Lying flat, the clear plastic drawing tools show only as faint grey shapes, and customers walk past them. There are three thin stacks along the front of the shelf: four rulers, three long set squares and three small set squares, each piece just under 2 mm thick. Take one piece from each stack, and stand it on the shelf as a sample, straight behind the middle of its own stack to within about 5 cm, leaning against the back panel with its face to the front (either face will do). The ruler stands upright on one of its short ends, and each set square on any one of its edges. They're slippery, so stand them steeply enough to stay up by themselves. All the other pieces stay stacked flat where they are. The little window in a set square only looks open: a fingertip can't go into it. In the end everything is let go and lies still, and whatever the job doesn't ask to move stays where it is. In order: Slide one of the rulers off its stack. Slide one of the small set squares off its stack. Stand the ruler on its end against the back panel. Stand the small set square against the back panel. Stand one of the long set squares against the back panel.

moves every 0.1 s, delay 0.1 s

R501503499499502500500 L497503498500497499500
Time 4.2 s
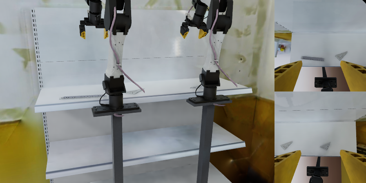C516 R576517607485589543596502529094 L442515568485588546596501529094

R502506499498505501500 L495506496500494497500
R506515497496511502500 L489513492500488495500
R508521495494515503500 L482517488500481493500
R510524494494518503500 L479519486501477491493
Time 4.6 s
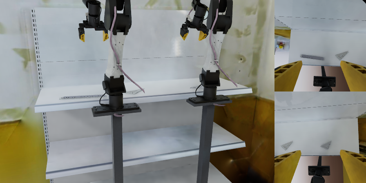C516 R576522606486591538597505523094 L439521565486590540593498537094

R512522493495520503500 L479518485502476491493
R513521493496522503500 L479518485503476491492
R514521493496522503500 L480518485503476491495
R514522493496522503500 L481518485504476491493
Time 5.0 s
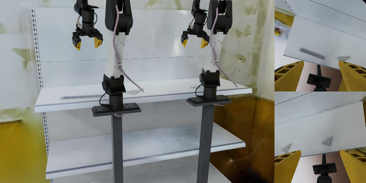C516 R579532604490594532600509503094 L431530560485593534580491560083

R514523493496522503500 L481519486504476491495
R513523493496522502495 L481520486503476491494
R513523493495522502495 L480520486503475491500
R513524493495523502500 L479522487502475490493
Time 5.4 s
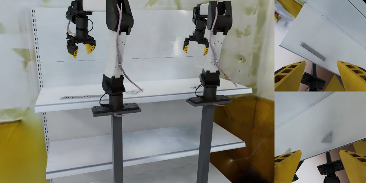C516 R582541602493596526598511484091 L426537555485594531564486576076

R514525494496523502500 L478525487502475489494
R514527494495522502500 L479528488501476489493
R513527494495522502500 L479528488502476489495
R512528495494522503500 L480530489502475490494
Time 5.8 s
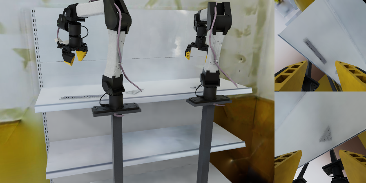C516 R585550600496598519592511463090 L418546550487596526541481589067

R512531495493522503500 L480531488501475490500
R512534495493521503495 L482534489501475489494
R510535495492521503495 L482536489501475489495
R507523496495515502500 L489525493501482492500
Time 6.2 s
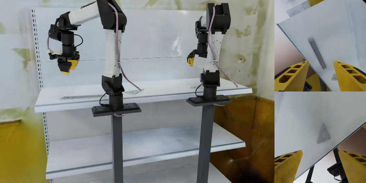C516 R589562598496599512581510442085 L411559545492597522512479597058

R505522497495514502500 L492524494501484493500
R505521498497513501500 L491523496502485495500
R505523498496513502500 L491526495501485494500
R504518497496510501500 L494522496501487494500
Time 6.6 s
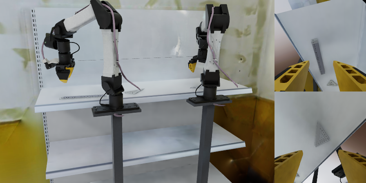C516 R590570597496600507572508431085 L409567543495598520496480598058

R504514499497508501500 L495517498501489496500
R503512499498507501500 L495514499502491497500
R503512499498506501500 L496513499502492498500
R502510499499505501500 L497512499501493498500
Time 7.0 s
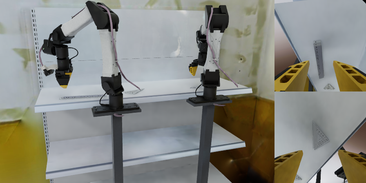C516 R591574596496600505568506427085 L408573542496598519488480597058

R501509500499505501500 L498510499501494498500
R501508500499504501500 L498510500501495498500
R501509500499504501500 L497510500501495498500
R501507500499503501500 L497508500501496498500
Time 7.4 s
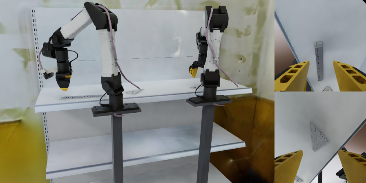C516 R591576596496600504565506425085 L408575542497598519484481597058

R501506499499503501500 L498506499501496499500
R501505500 L498504500502497499500
R501504500 L498503500502497499500
R501503500 L497502500502497500500
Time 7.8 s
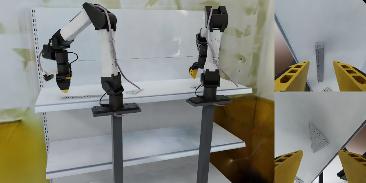C516 R591577596496600503564505423085 L408577542498598519482481597058

R501502500 L497502500
R501502500 L498501500
L498500500
L497500500
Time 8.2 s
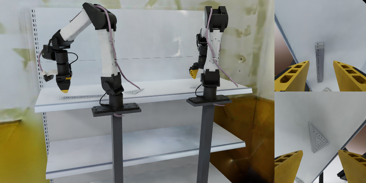C516 R591577596496600503564505423085 L408577542498598519482481596058

L497500500
L497500500
L497500500
L497500500
hold
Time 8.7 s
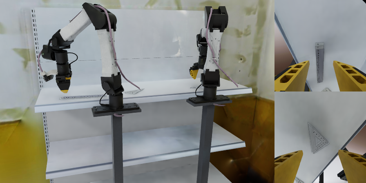C516 R591578596496600503563505423085 L407577541497598519481480596058

hold
hold
hold
R500506501 L501506502500501500500
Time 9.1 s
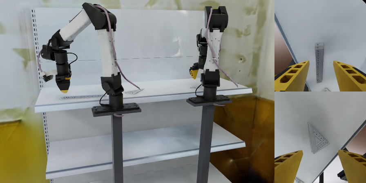C516 R591578596496600503563505423085 L407577542497598520480480596058

R500512502 L503512502
R499517501 L506517502499503499500
R499516500499499500500 L509518503499503498500
R499512500 L507513504499503499500
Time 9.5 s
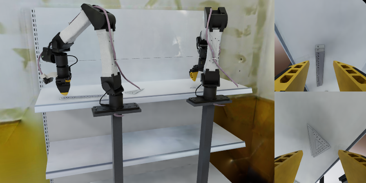C516 R591582597496600504563506423085 L407581542497598520480479596058

R499509501 L507510504499504500500
R499508501 L506509505500504500500
R499508501 L507509505499504500500
R499505500 L507507504499504499500
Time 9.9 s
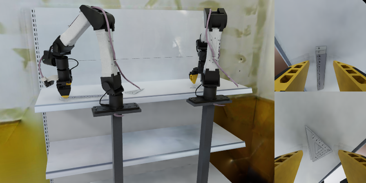C516 R591585598496600504563506423085 L408585542497598521481479596058

R499505500 L506506504499504499500
R499506500 L504507504499503500500
R499507499 L504508504500503500500
R499506499 L505507503499503500500
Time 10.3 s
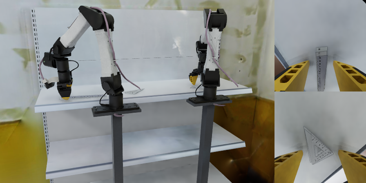C516 R591588598496600504563505423085 L408587542497598520481479596058

R499503499 L505504503499503500500
L505503503499503500500
L505504503499503499500
L505503503499503500500
L505503503499503500500
L505503503499503500500
L505504503499503500500
L505504503499503500500
R499500500 L505502503499503500500
L505500503499503499500
R499500500500498500495 L505500503499503500495
R499500500500498500495 L504500503499503500495
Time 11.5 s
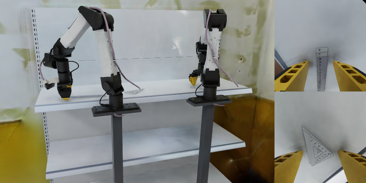C516 R591588598496600503563505422083 L408587542497598520481479596056

R499500500500498500495 L504500503499503500495
R499500500500498500495 L504500503499503500495
R499500500500498500495 L504500503499503500495
R499500500500498500495 L504500503499503500495
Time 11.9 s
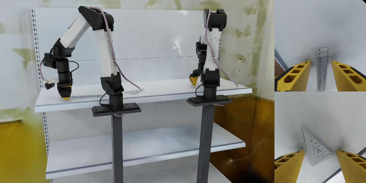C516 R591588598496600503563505423076 L408587542497598521481479596049

R499500500500498500495 L504500502499503500495
R499500500500499500495 L503500500499502500495
R499500500500499500495 L502500499499501500495
R500500500500500500495 L502500499499501500495
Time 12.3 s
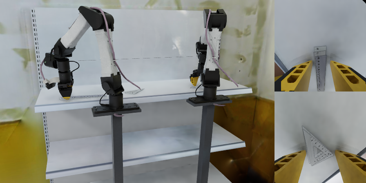C516 R591588598495600503564505423069 L409587543498598521483479596042

L501500499499501500495
L501500499499501500495
L501500499499501500495
hold
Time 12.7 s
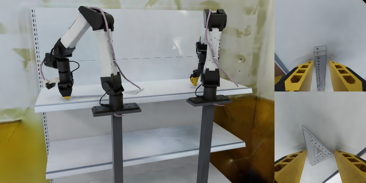C516 R591588598495600503564506423065 L409587543498598521483479596035

hold
hold
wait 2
R500501500 L500502499
R500503500 L500505500
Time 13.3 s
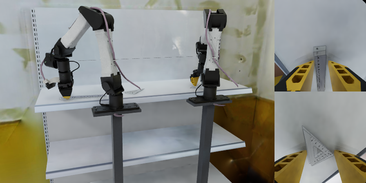C516 R591588598495600503564505423065 L409587543498598521483479596033

R500503500 L501505499
R500502500 L501504499
R500502500499500500495 L499502500500500500495
R500502500499500500495 L499502500500500500495
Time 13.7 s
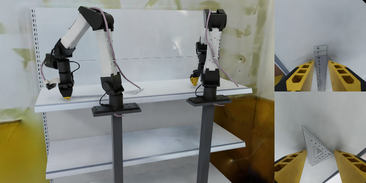C516 R591589598496600503564505423064 L409588543499598520483480597032

R500502500500500500495 L499502500500500500495
R499502500500500500495 L499502500501500500495
R499502500500500500495 L499501500501500500495
R499502500500500501495 L499502500500500500495
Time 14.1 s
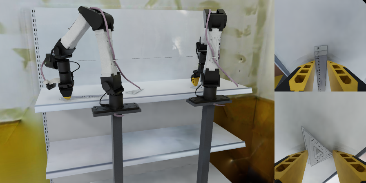C516 R592589597496600503564505423057 L409588543499598520484480597027

R499502500500500501495 L499502499500500501508
R499502500500500501495 L499502499
R499502500500500501508
R499502500
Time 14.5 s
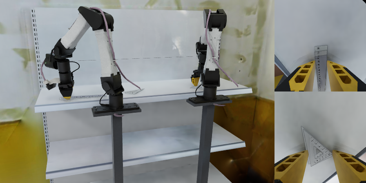C516 R592589597496600503564505423056 L409588543499598520484480597027

R498502501
R498502500
R498502500
R499502500
R499502500
R499502500
R499493508504500500500
R500484516508500500500
R502485516505499500500
R503486515502498500500
R505487518
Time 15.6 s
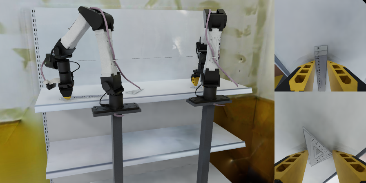C516 R592587599496600505564506424056 L409588543499598520484480597027

R506491517
R506494516501500500500 L493491503502500504500
R507494515500501499500 L486480507504500508500
R502496512499500498500 L479482504503501505500
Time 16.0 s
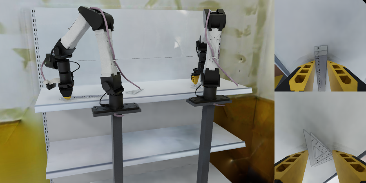C516 R592587603496600503565505424056 L409588543499598520484480597027

R499497510499499497500 L472484501501502502500
R498497509499500496500 L461485499
R500496508498500495500 L456490495
R504495504500502495514 L458493492498499503500
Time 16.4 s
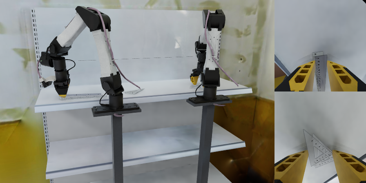C516 R592588603496600500566503425056 L403586543499598520486480597027

R506495500502503496509 L460495491494499503500
R510495508502495496500 L472497497490500503500
R512495514500487497500 L481498500487499502500
R513494520501479497500 L488498500486499502500
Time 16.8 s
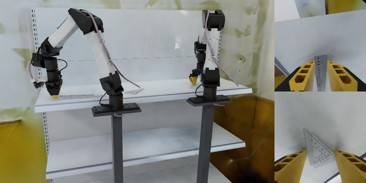C516 R592588603497600499568501427066 L394587542500599513487487598027

R513493523502476497500 L489497502485498502500
R512493520502475497500 L491495498490497503514
R511493519502476497500 L492494495495495505509
R510493516501481497500 L493493494499495505500
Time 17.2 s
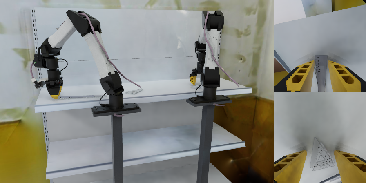C516 R594588609497600499583502444066 L394588542502600501489499599035

R509496510501488497495 L496496495500495503500
R508499505501494497495 L496498495500496502500
R507501502500498497495 L496499496500496501500
R506503499499500498495 L496501496500496501500
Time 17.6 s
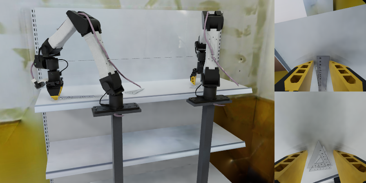C516 R594588610498600499589502455061 L395588541502600499488501599036

R505505498499501498495 L496504496500496500500
R505504498499501498495 L496503496500496500495
R505503498499501498495 L497503496500496500495
R504503498499501498495 L497503495500496500495
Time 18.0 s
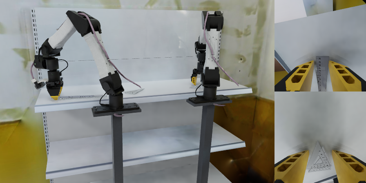C516 R595589610498600498589501455053 L395589542502600500488500599033

R504503498499501499495 L497503495500496500495
R503503498499501499495 L497502495499496500495
R502503498499501500495 L497502494499496500495
R502503498499501500495 L497502494499496500495
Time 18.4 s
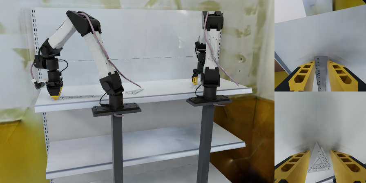C516 R595589610499600498589500455046 L395589542502600500488500599027

R502503498499501500495 L497502494499496500495
R502503498499501500495 L497503494499496500508
R502503498499501500495 L497502494499496500500
R502503498499501500495 L497502494499496500500
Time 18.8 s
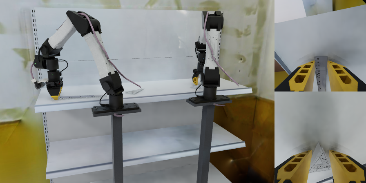C516 R595589610500600498589500455038 L395589542502600500488500599027

R502502498499501500495 L497502494499496500500
R502503498499501499495 L497502494499496500500
R502503498499501499495 L497502494499496500500
R502503498499501500495 L497502495499497500500
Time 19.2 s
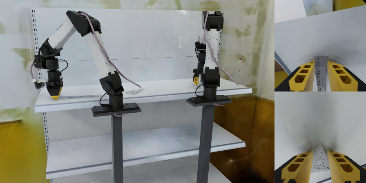C516 R595589610500600499589500455032 L395589542502600500487500599027

R501503498499501500495 L497502495499497500500
R501502498499501500495 L497502495499497500500
R501503498499501500495 L497502495
R501503498499501500495 L498502495
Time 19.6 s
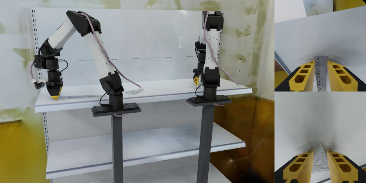C516 R595589610500600499589500455030 L395589542502600500487500599027

R501503497499501500508 L497502495
R501503497 L497502495
R501503497 L498502495
R501503497 L497502495
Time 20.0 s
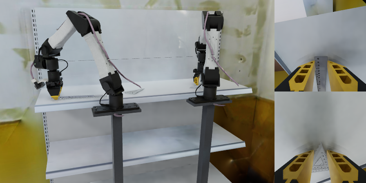C516 R595589610500600499589500455030 L395589542502600500486500599027

R501503497 L497502495
R501502498 L498502495
R501503497 L498502495
R501503497 L497502495
R501503497 L498502495
R501502498 L498502495
R501503497 L498502495
R501487503502501500500 L494484498501498503500
R502472508505501499500 L490465500502499506500
R500456513510500499500 L492443508505503510500
R499442521516499500500 L492423518509507516500
R499448523517499499500 L490432519509507516500
R497458522517498500500 L495440523510510516500
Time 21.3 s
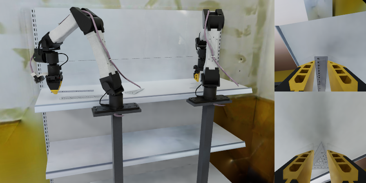C516 R596579612500600505589502455030 L394575542495600503487496599027

R495467518515497500500 L502450525509513514500
R495469517515496501500 L506452526509514514500
R494469521519495501500 L509448529511516516500
R491470521520494501500 L511448532512517518500
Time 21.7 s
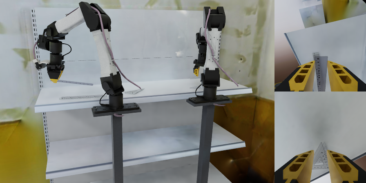C516 R595575615500599515590507456030 L394566546486599509496490599027

R492477512514495501500 L509461525510514513500
R490481511514495501500 L513468526510515513500
R489482515517494501500 L513471529511516514500
R487481518519494501500 L517468534512520516500
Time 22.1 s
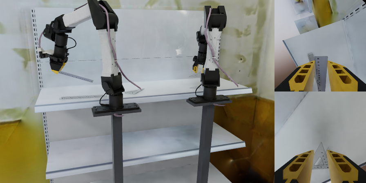C516 R594571621498595532591515462030 L396556554471593521511482598027

R486481518520493501500 L518464535513521518500
R485483518520493502500 L519467535513521518500
R485484516519493502500 L520470535512521517500
R485484516519493502500 L521473535512521517500
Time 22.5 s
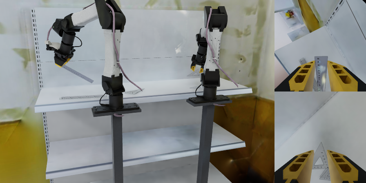C516 R592570627496587549592522469030 L398549563460584536530475592027

R485484517519492501500 L521474535512521517500
R485485517519492501500 L522475534512521517500
R485486516519492501500 L522475534511521518500
R485487516519493501500 L523476533511522518500
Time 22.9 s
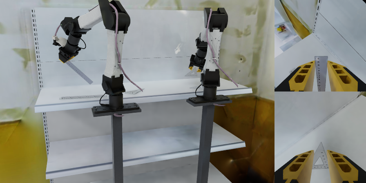C516 R589569634492575566593529479030 L401545573453571552549472582027

R485489516518493502500 L523477533511522518500
R484489517518492502500 L523478533511522518500
R484493519517492501500 L524478533511522519500
R484497519516492501500 L525480533510522519500
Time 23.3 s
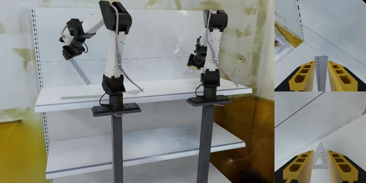C516 R586565642487554583594533493030 L404540585451552570570475567027

R484498519516492501500 L525481533510522519500
R484499520516493501500 L524484534510522519500
R483500521516492501500 L523490534508522518500
R483503522516492501500 L522499535507523517500
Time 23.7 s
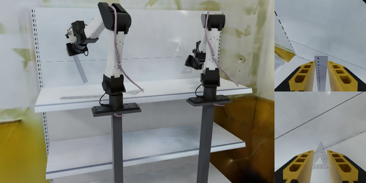C516 R584564649483537591594534504030 L407535594454534582583482553027

R484506522515493501500 L522501534507522517500
R486506514509494501500 L520501525504518512500
R488503513507495501500 L520502519502515510500
R489492516510496501500 L517498518504514510500
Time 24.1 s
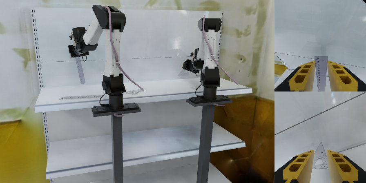C516 R581568654478523595593533513029 L409537602463522590591491539027

R490492516509496501500 L515498516504512509500
R491494515506496501500 L515502513501511506500
R492495509504497501500 L515500510501509504500
R493494505503498501500 L514495508502508504500
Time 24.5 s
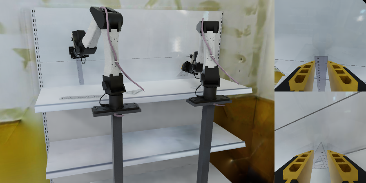C516 R580570657476518595593532517029 L409539605468518593594496533027

R493496503 L513493507502507504500
R493498501501498501500 L513494506501506503500
R493502499499498501500 L512495506501506503500
R493503497 L512495506501506503500
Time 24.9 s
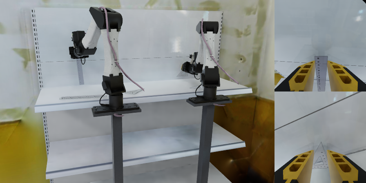C516 R580570657476517596593532518029 L409538606469517593595497532027

R493505497498498501500 L512495506501506503500
R493503498 L512494506501506503500
R493499500 L512494506501506503500
R494498501 L512494506501506503500
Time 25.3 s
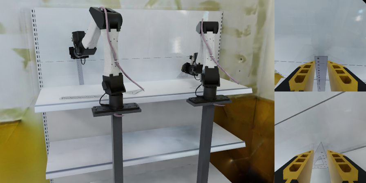C516 R580572656476519595593533517029 L409539606469517594595497532027

R494498501 L512493506501506503500
R494498501 L512493506501506503500
R494498501 L510493505501505502500
R494498501 L508493504502504502500
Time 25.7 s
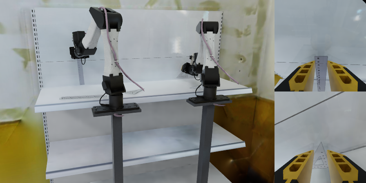C516 R580572656476519595593533517029 L410539606471517594595498530027

R494498501 L508493504502503502500
R495498501 L508494504501503502500
R496498501 L508495503501503502500
R498498502 L507495503501503502500
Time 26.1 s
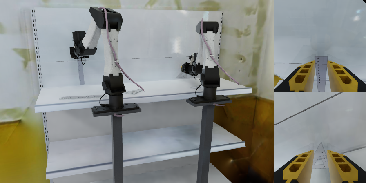C516 R579572655475519595593533518029 L411538606471516594596498530027

R499498502 L507495503501503502500
R500498502 L507495503501503502500
R500497502 L507495503501503501500
R500497502 L507495503501503502500
R500497502 L507495503501503502500
R500497502 L507495503501503501500
R500497502 L507495503501503501500
R500497502 L507495503501503502500
R500497502 L507495503501503502500
R500497502 L507495503501503501500
R500497502 L507495503501503501500
R500497502 L507495503501503502500
R500497502 L507495503501503501500
R500497502 L507495503501503501500
R500500505501500499500 L506499505501503501500
R500503506502500497500 L505502506501503501500
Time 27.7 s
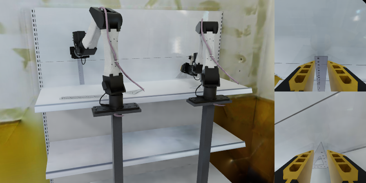C516 R578572656474519595592533519029 L411538607471516594596498529027

R500508507501500496500 L504504507501503500500
R500511505501500496500 L505504507
R501508505502500495500 L505501506
R502506505502500496500 L505500507502503500500
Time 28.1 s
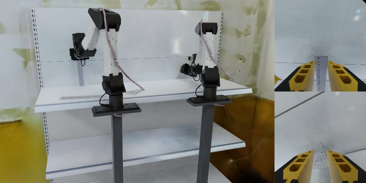C516 R578574657474519595593533519029 L410541607471517594596498529027

R502506506502500496500 L505500507502503501500
R501505505502500497500 L506500506
R501504503501500497500 L506498505
R501502501501500497500 L507496504
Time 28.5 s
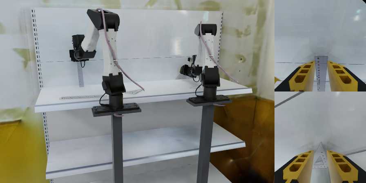C516 R578576659474519595593531520029 L409543608471516594596498529027

R501501501501500497500 L507496504
L507496504
L507496504
L507496504
L507496504
R501502500 L506496503
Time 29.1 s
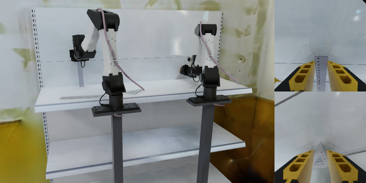C516 R578575659474518595593530520029 L410542609472516595596498528027

R501502500 L504497502
R501502500 L502497501
R501502500 L501497501
R501502500 L501497501
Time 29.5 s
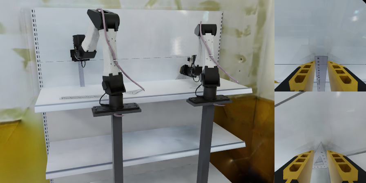C516 R578575659474518595593529521029 L411542609474515595596498527027

R501502499 L501497501
R501502499 L501497501
R501502499 L501497501
R501502499 L501497501
R501502499 L501497501
R501502499 L500497500
R501503499 L500497500
R501503499 L499497500
R501502499 L499497500
R501502499 L499497500
R501502499 L499497500
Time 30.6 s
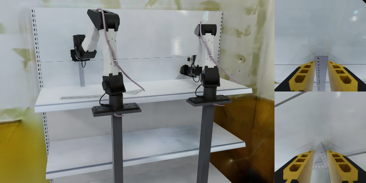C516 R578575659474518595594529521029 L411542609474515595596498527027

R501502499 L499497500
R501502499 L499497500
R501502499499501500526 L499497500500500500526
R501502499499501500526 L499497500500500500526
R500502499499500500513 L499497500500500500513
L499497500
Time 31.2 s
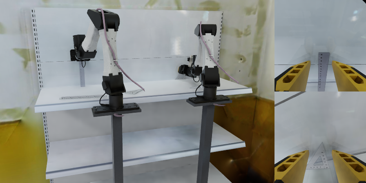C516 R578575659474518595594528521054 L411542609474515595596498527052

L499497500
L499497500
L499497500
L499497500
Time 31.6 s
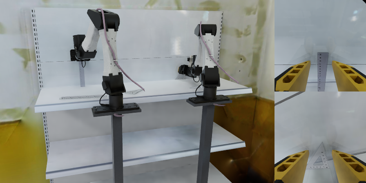C516 R578576659474518595594528521054 L411542609474516595596498527052

L499496500
L499495500
L499495500
L499495500
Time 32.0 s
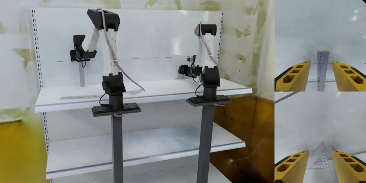C516 R578576659474519595594528521055 L411543609474516595596498527052

L499495500
L499495500
L499494500
L499495500
L499495500
L499495500
L499495500
L499495500
L499495500
L499495500
L499496500
L499497500
L500497500
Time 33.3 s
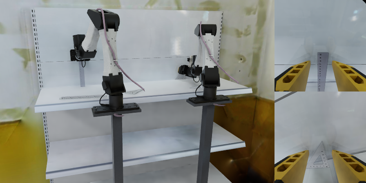C516 R578576659474519595594528520055 L411542610474516595596498527052

L500497500
L500498500
L500498500
L499498499
L499498499
L500498500
R501498498 L502493492
R502497496 L504488484499500501500
R503493493 L508479475495503502500
R504488491 L510476467490506503500
R503483492 L508478469490507505500
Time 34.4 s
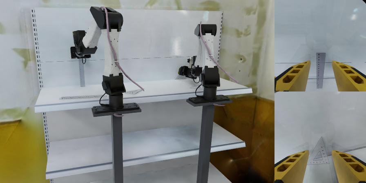C516 R578578657474522594594529520055 L414539605476522595597496525052

R504478492504500500500 L516480478489510509500
R506478490503500500500 L525487483486513511500
R507478488 L534497485484514511500
R506477489 L538498489485515512500
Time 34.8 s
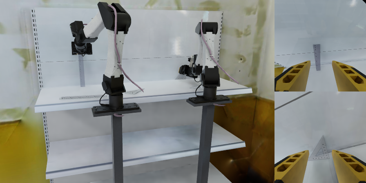C516 R578575653474522594594529519055 L420536595484539591599500517052

R504479493 L530498495490512511500
R504481493502499500500 L529501496490511511500
R505481492 L531507494487510510500
R505480493502500499500 L528508494488509509500
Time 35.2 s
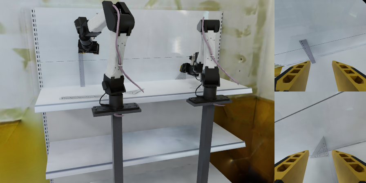C516 R579572649474523594594530519055 L434538592496554584600507500052

R504478494502500499500 L527507495489508510500
R504480493501499498500 L529509494487508510500
R505480493501499498500 L528510494488507509500
R505479494501499497500 L526509494488507509500
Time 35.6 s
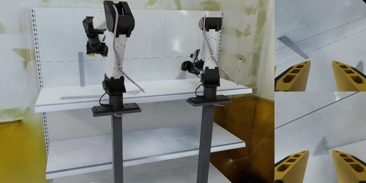C516 R580569647474526593593531518055 L445541589502564577599510489052

R504479494500499497500 L528511493487507509500
R503480495501499496500 L527511494487507509500
R504479496502499496500 L527512494487507509500
R504481497501499496500 L528514494487507509500
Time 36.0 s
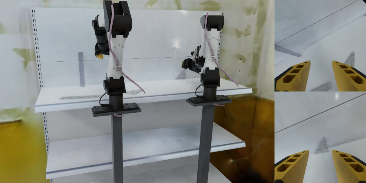C516 R581566644474531592594531516055 L458545586506576564596513475052

R504481498501499496500 L527515495487506508500
R504478499502499496500 L527519495486506507500
R505476501502499496500 L528522495484505507500
R505474503503499496500 L525522495485504507500
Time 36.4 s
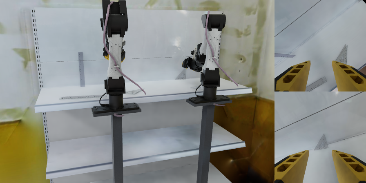C516 R581566641474537589594531514055 L469548584508584554592514463052

R505471505504499496500 L525523496485504507500
R505470506504499496500 L526524496484504507500
R505471506504499496500 L524524496485504506500
R505470506504499496500 L524527496485504506500
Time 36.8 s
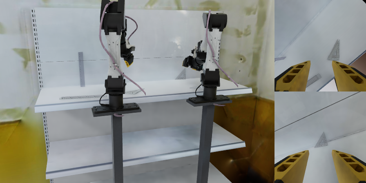C516 R581564640474543587594531513055 L480554582509592538587511452052

R505471506504499496500 L525528495484505507500
R505471507504499496500 L523527495486505506500
R505471507504499496500 L520530496486505506500
R505472506504500496500 L517530496487504506500
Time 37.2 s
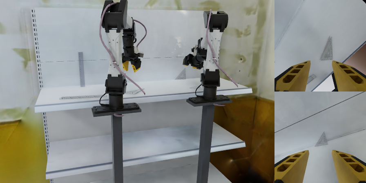C516 R581562639474547584595530512055 L490561580508597522582506443052

R506472507505500496500 L516530496487504506500
R506473507505500496500 L511526496489504506500
R506475508505500496500 L507522497491503505500
R506476508506500496500 L503520498493502504500
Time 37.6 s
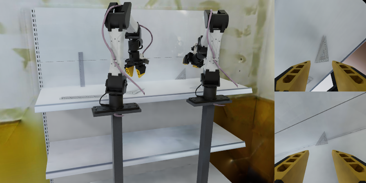C516 R581560638474550583595530511055 L495569579506599510579502438052

R506476508506500496500 L502520498494502504500
R506476508506500496500 L501518497494502504500
R506476508506500496500 L501517498495502504500
R506476508506501496500 L500516499495502504500
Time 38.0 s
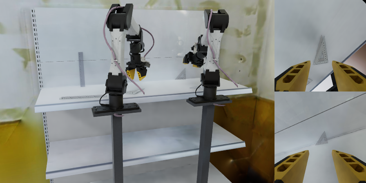C516 R581560638474551582595529512055 L497573578504600504577499437052

R506477508506501497500 L500516499496502504500
R506477508506500497500 L499515499496502504500
R506477508506500497500 L499513499497502503500
R506478508507500497500 L498513500497502503500
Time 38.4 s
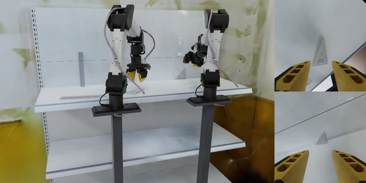C516 R581559638474552581595529511055 L497575578504600502577498436052

R506478508507501497500 L498511500498502503500
R506478508507501497500 L498510500498502503500
R506478508507501497500 L498509500499502503500
R505478508507500497500 L498509500499502503500
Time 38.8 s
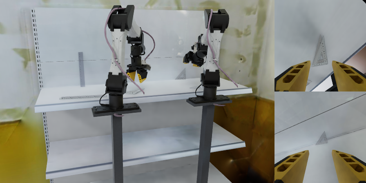C516 R581559638474552581595529511055 L497576578503600501577498436052

R505479508507500497500 L498509500499502503500
R505479508507500497500 L498509500498502503500
R506479508507500497500 L498509500498502503500
R506479508507500497500 L498508499498502503500
R506479508507501497500 L499506499
R505479508507501497500 L499506499
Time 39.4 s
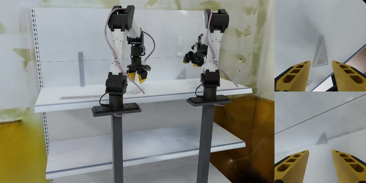C516 R581559638474552582595529511055 L497577578503600500577498436052

R505479508507500497500 L499506500
R505479508507500497500 L498506500
R505479508507500497500 L498506500
R505479508507500497500 L498505500
R505479508507500497500 L498506500
R505479508507501497500 L499506500
R505479508507501497500 L499506500
R505479508507500497500 L498505500
R505479508507500497500 L498505500
R505479508507500497500 L498505500
R505479508507500497500 L498505500
R505479508507500497500 L499505500
R505479508507500497500 L499505500
R505479508507501497500 L500503500
R505479508507501497500
R505481508506500497500
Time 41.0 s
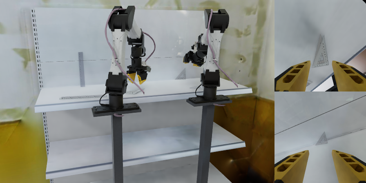C516 R582558638474551582595529512055 L497578578501600499576498435052

R504483507505500497500
R504484507505500498500
R504486506504501498500
R504487505504500498500
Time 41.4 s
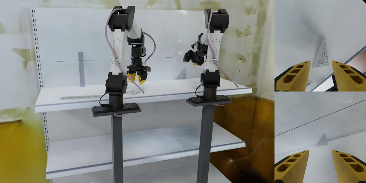C516 R582557638475550583595528512055 L497578578501600499576499435052

R504487505504501498500
R504487505504500498500
R504487505504501498500
R504487505504500498500 L501506500502501502500
R504487505504500498500 L502512501504503503500
R503487505504500498500 L502518497504504506500
R504487505504501498500 L499522490501504507500
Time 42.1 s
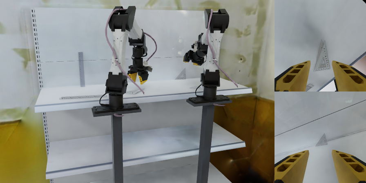C516 R582557638475550583595528512055 L499579581500600506574503433052

R504487505504501498500 L497519490500503507500
R503487505504501498500 L495517491499502506500
R503487505504500498500 L495515491500501506500
R503487505504500498500 L496515491500502505500
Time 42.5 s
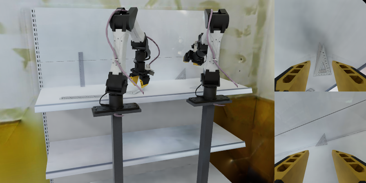C516 R582557638475550583595528512055 L500583581496599510571510430052

R503487505504500499500 L495513490499501504500
R503487505504500498500 L494513490498500504500
R503487505504500498500 L494514490497499503500
R504487505504501498500 L495514490497499502500
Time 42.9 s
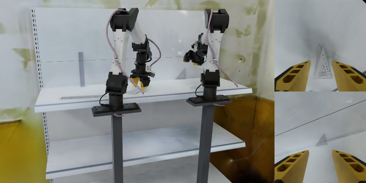C516 R582557638475550583595528512055 L500586581493599512569514429052

R504487505504501498500 L495512490497499502500
R503487505504500498500 L495510490497499502500
R503487505504500499500 L495508491497499502500
R503487505504500499500 L495507490497499501500
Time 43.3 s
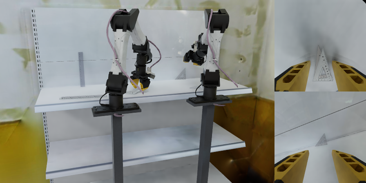C516 R582557638475550583595528512055 L500587581493599512569514429052

R503487505504501498500 L495507490497499501500
R504487505504501498500 L495507490497499501500
R503487505504501498500 L495506491497499501500
R503487505504500499500 L495506491497499501500
R503487505504500499500 L495506491497499501500
R503487505504500499500 L495506491497499501500
R503487505504501498500 L495506491497499501500
R503487505504501498500 L496505492
R503488505504500499500 L497504495
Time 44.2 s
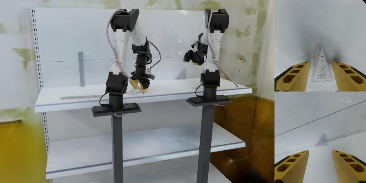C516 R582557638475550583595528512055 L499588580492599511569513429052

R502489505503500499500 L497504495
R502490504503500499500 L497504495
R503490504503500499500 L497504495
R502491503503500499500 L497504495
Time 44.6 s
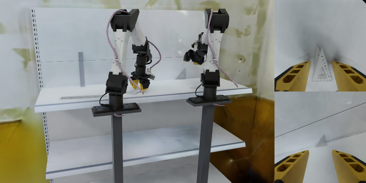C516 R582556639475550583595527512055 L499588580492599511569513429052

R502491504503500499500 L497504495
R502491503503500499500 L497504495
R502492503503500499500 L497504495
R502491503503500499500 L497504495
R502492503 L497504495
R502491503503500499500 L497504495
R502491503503500499500 L497504495
R502492503 L497504495
R502492503503500499500 L497504495
R502492503 L497502495
R502491503503500499500 L497500495
R502492503 L498500495498499500495
R501492503 L498500495498499500495
R501492503 L498500496499499500495
R501493503 L498499497499499501495
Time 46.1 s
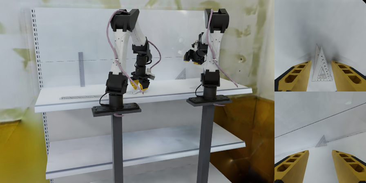C516 R583556639475549584595527512055 L499588579492599510569513429047

R501493503 L497499496499499501495
R501493503 L497499497499499501495
R501493503 L497499498499499501495
R501493503 L497499498500499501495
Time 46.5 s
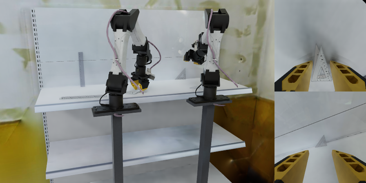C516 R583556639476549584595527512055 L499588579492599510569513429040

R501494502 L498499499500499500495
R501495502 L498499498499499501495
R501497501 L497499498
R500498501 L497498498
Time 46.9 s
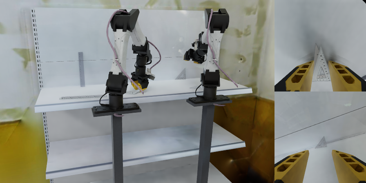C516 R583554640476548584596526513055 L499588579492599510569512429033

L498498499
L498498499
L498501499
L498503499
L498503498
L498503498
L498503498499499501495
L498503498499499501495
L497502498500499501495
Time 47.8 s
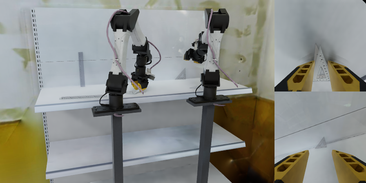C516 R583554640476548585596526513055 L499588579492599510569512429030

L497502498500499501495
L497502498500499501495
L497502498500499501508
L497502498
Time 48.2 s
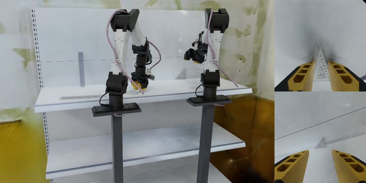C516 R583554640476548585596526513055 L499588579492599510569512429030

L497502498
L497502498
L497502498
L497502498
L497502498
L497502498
L497502498
L500492505504499499500
L503481512507499497500
L505482512504498499500
L506483513500497501500
L510483519501497501500
L514488522503498500500
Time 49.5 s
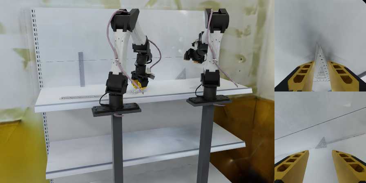C516 R583554640476548585596526513055 L500586581491599508570512429030

L512492519501499497500
L510493518499499494500
L508494516498499492500
L508496512496499490500
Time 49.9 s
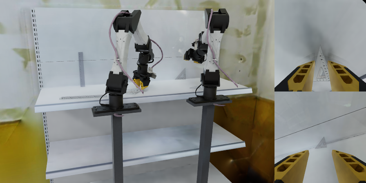C516 R583554640476548585596526513055 L502587584491599506570511429030

L506496509495499489500
L507496509495500489500
L507493505499501491514
L506491502502502493509
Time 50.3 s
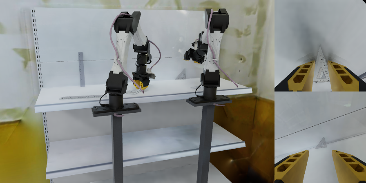C516 R583554640476548585596526513055 L502588584497600499572501430036

L505493500502502495500
L504496500502502496500
L505498500501502497500
L504501499501502497500
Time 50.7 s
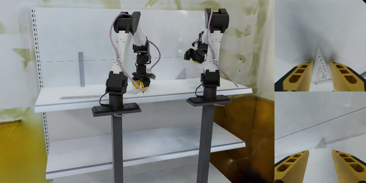C516 R583554640476548585596526513055 L502589584498600499571501429039

L504503499500501497500
L503503499500501497495
L503502499500501497495
L503502499500501498495
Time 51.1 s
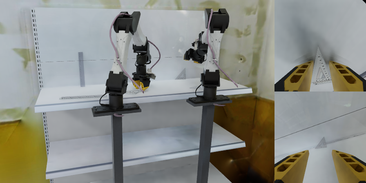C516 R583554640476548585596526513055 L503589584499600500570500429036

L502502498500501498495
L502502499500500498495
L501502498499500498495
L501502498499500499495
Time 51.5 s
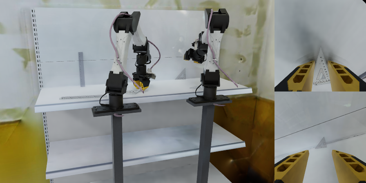C516 R583554640476548585596526513055 L503589584499600500570500429030

L501502498499500499495
L501502498499500499495
L501502498499500499508
L501502498
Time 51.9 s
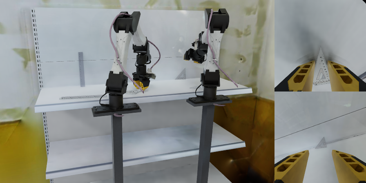C516 R583554640476548585596526513055 L503589584499600500570500429029

L501502498
L501502498
L501502498
L501502498
L501502498
L501502498
L503484503502500498500
L504466508506500497500
L501448514512497496500
L499431522520494494500
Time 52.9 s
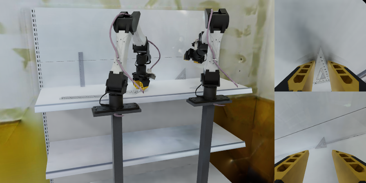C516 R583554640476548585596526513055 L502588582499600498570500429029

L498429531527492494500
L494436532528489494500
L489452530527487496500
L485464526525486497500
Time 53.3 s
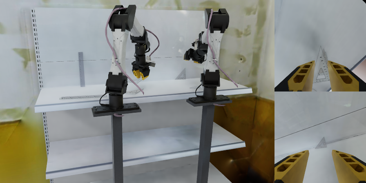C516 R583554640476548585596526513055 L503572589505598521574510433029

L482473521523486497500
L481476520523486497500
L481476520523485497500
L481476520523485497500
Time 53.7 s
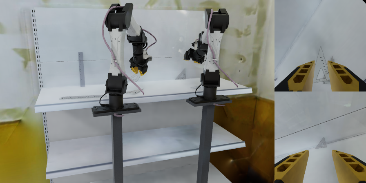C516 R583554640476548585596526513055 L500568596505589544581522446029

L481478520524485497500
L480479520523485497500
L479480519523485498500
L478481520523485497500
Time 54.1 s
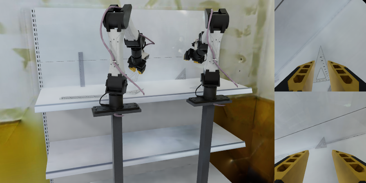C516 R583554640476548585596526513055 L497566604502574567588531464029

L478479520524485497500
L479478521524485497500
L480479523523485496500
L479484523522484496500
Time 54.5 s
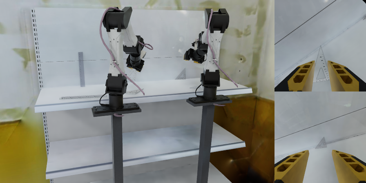C516 R583554640476547585596526513055 L494562611497555584592534481029

L478493523520484496500
L478496522520484497500
L477498523520485497500
L477500524520485496500
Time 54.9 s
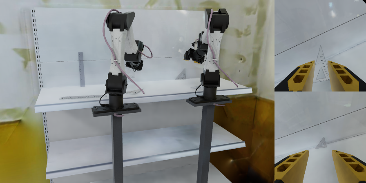C516 R583554640476547585596526513055 L491559620489530595595531501029

L481501515512488498500
L484502513508490498500
L487492515511491497500
L489491516511492497500
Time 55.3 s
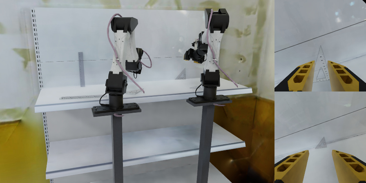C516 R583554640476547585596526513055 L487562624481518597595529513029

L490491515509493497500
L491489511507495498500
L491488507505496498500
L491490505504496498500
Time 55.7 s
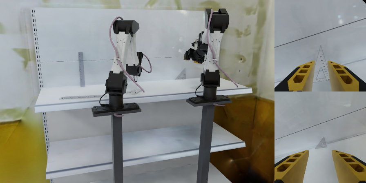C516 R583554640476547585596526513055 L486565626478514596594528518029

L492492504503496499500
L492494502502496499500
L492497501501497499500
L492498500501497499500
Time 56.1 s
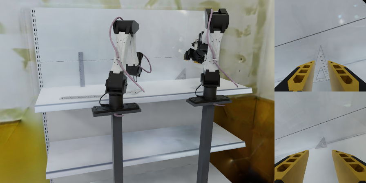C516 R583554640476547585596526513055 L485566626477514596594528518029

L492498500501497499500
L493496501502497499500
L493495502502497499500
L493494502502497499500
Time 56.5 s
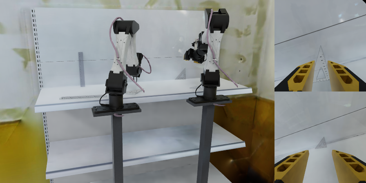C516 R583554640476547585596526513055 L485567625477515596594528518029

L493494502502497499500
L493494502502497499500
L493493503502497499500
L493493502502497499500
L493493503502497499500
L493493503502497499500
L493493503502497499500
L493493503502497499500
L493493503502497499500
L495493502502498499500
L497494502502498499500
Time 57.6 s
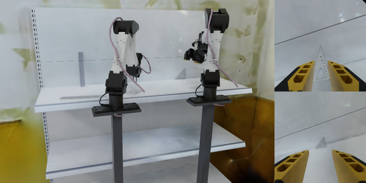C516 R583554640476547585596526513055 L484567625476515596594528519029

L499494502
L499494503
L500494503
L500494503
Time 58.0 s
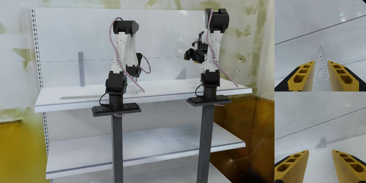C516 R583554640476547585596526513055 L483567625474515596594528521029

L501494503
L500494503
L501494503
L501494503
L501494503
L501494503
L501497507
L501499511
L502502513
L501503512
L501502511
L501500511
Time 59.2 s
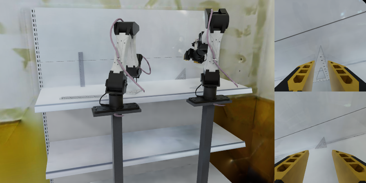C516 R583554640476547585596526513055 L483569628474515595594528521029

L502500512
L502499511
L501498509
L501496506
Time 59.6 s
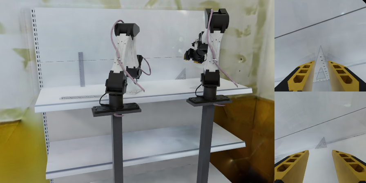C516 R583554640476547585596526513055 L483570630474515595594528521029

L501496505
L502496505
L502496505
L502496505
L502496505
L502496505
L501497503
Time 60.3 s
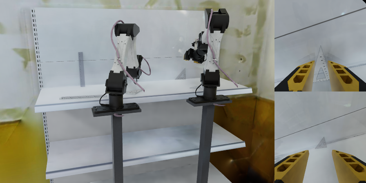C516 R583554640476547585596526513055 L483570631474515595594528522029

L501498502
hold
hold
hold
L501500501500501500526
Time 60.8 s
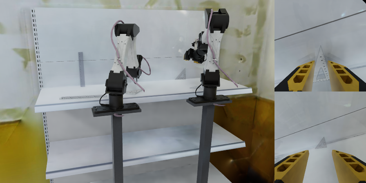C516 R583554640476547585596526513055 L483569631473514595594527522029

L501500501500501500526
L501500500500501500513
hold
hold
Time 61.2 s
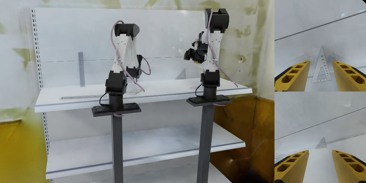C516 R583554640476547585596526513055 L483569631473514595594527522055

hold
L503496493
L505492486499501499500
L508486473495501498500
L510479464493500498500
L513470464495500496500
L512474470497500497500
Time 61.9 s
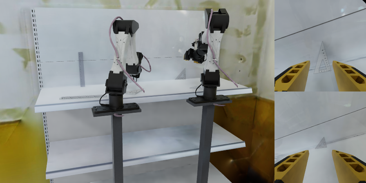C516 R583554640476547585596526513055 L484567625475522594594528519055

L507483473496499497500
L505490475495498498500
L504491476496498498500
L504489479498499498500
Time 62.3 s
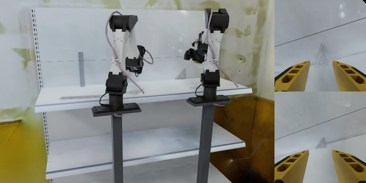C516 R583554640476547585596526513055 L487562619476528593595527517055

L503492481497499499500
L503494482497499499500
L503494482497499499500
L503494483
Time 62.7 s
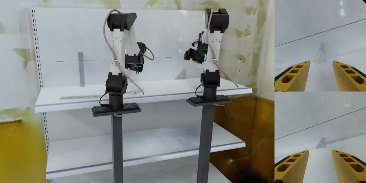C516 R583554640476547585596526513055 L488560615476532592595526516055

L502494483498499500500
L501497485
L501498487
L501499489
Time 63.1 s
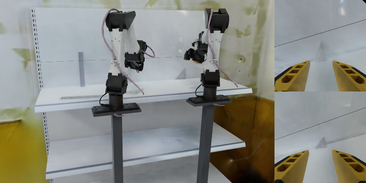C516 R583554640476547585596526513055 L489558614476533591596525516055

L501500489
L500500490
L500500490
L500499492
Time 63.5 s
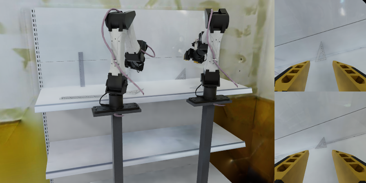C516 R583554640476547585596526513055 L489558613476533591596525516055

L499500493
L500501493
L500501493
L500501493
L500501493
L500501493
L499500495
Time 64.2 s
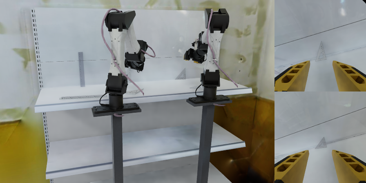C516 R583554640476547585596526513055 L489558612476534591595526516055

L499499497
hold
hold
hold
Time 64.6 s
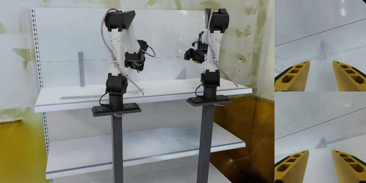C516 R583554640476547585596526513055 L489558611475533591595526516055

hold
hold
hold
hold
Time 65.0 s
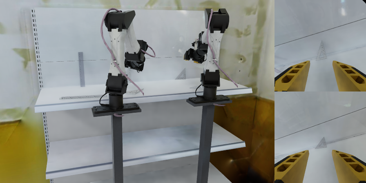C516 R583554640476547585596526513055 L489558611475534591595526516055

hold
hold
hold
hold
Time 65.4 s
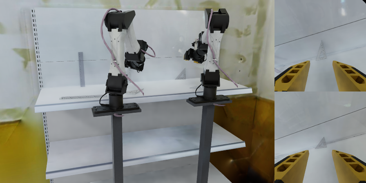C516 R583554640476547585596526513055 L489558611475534591595526516055

hold
hold
hold
hold
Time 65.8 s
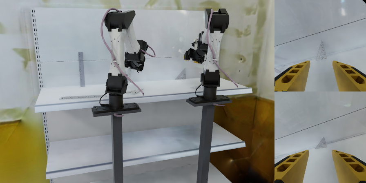C516 R583554640476547585596526513055 L489558611475534591595526516055

done
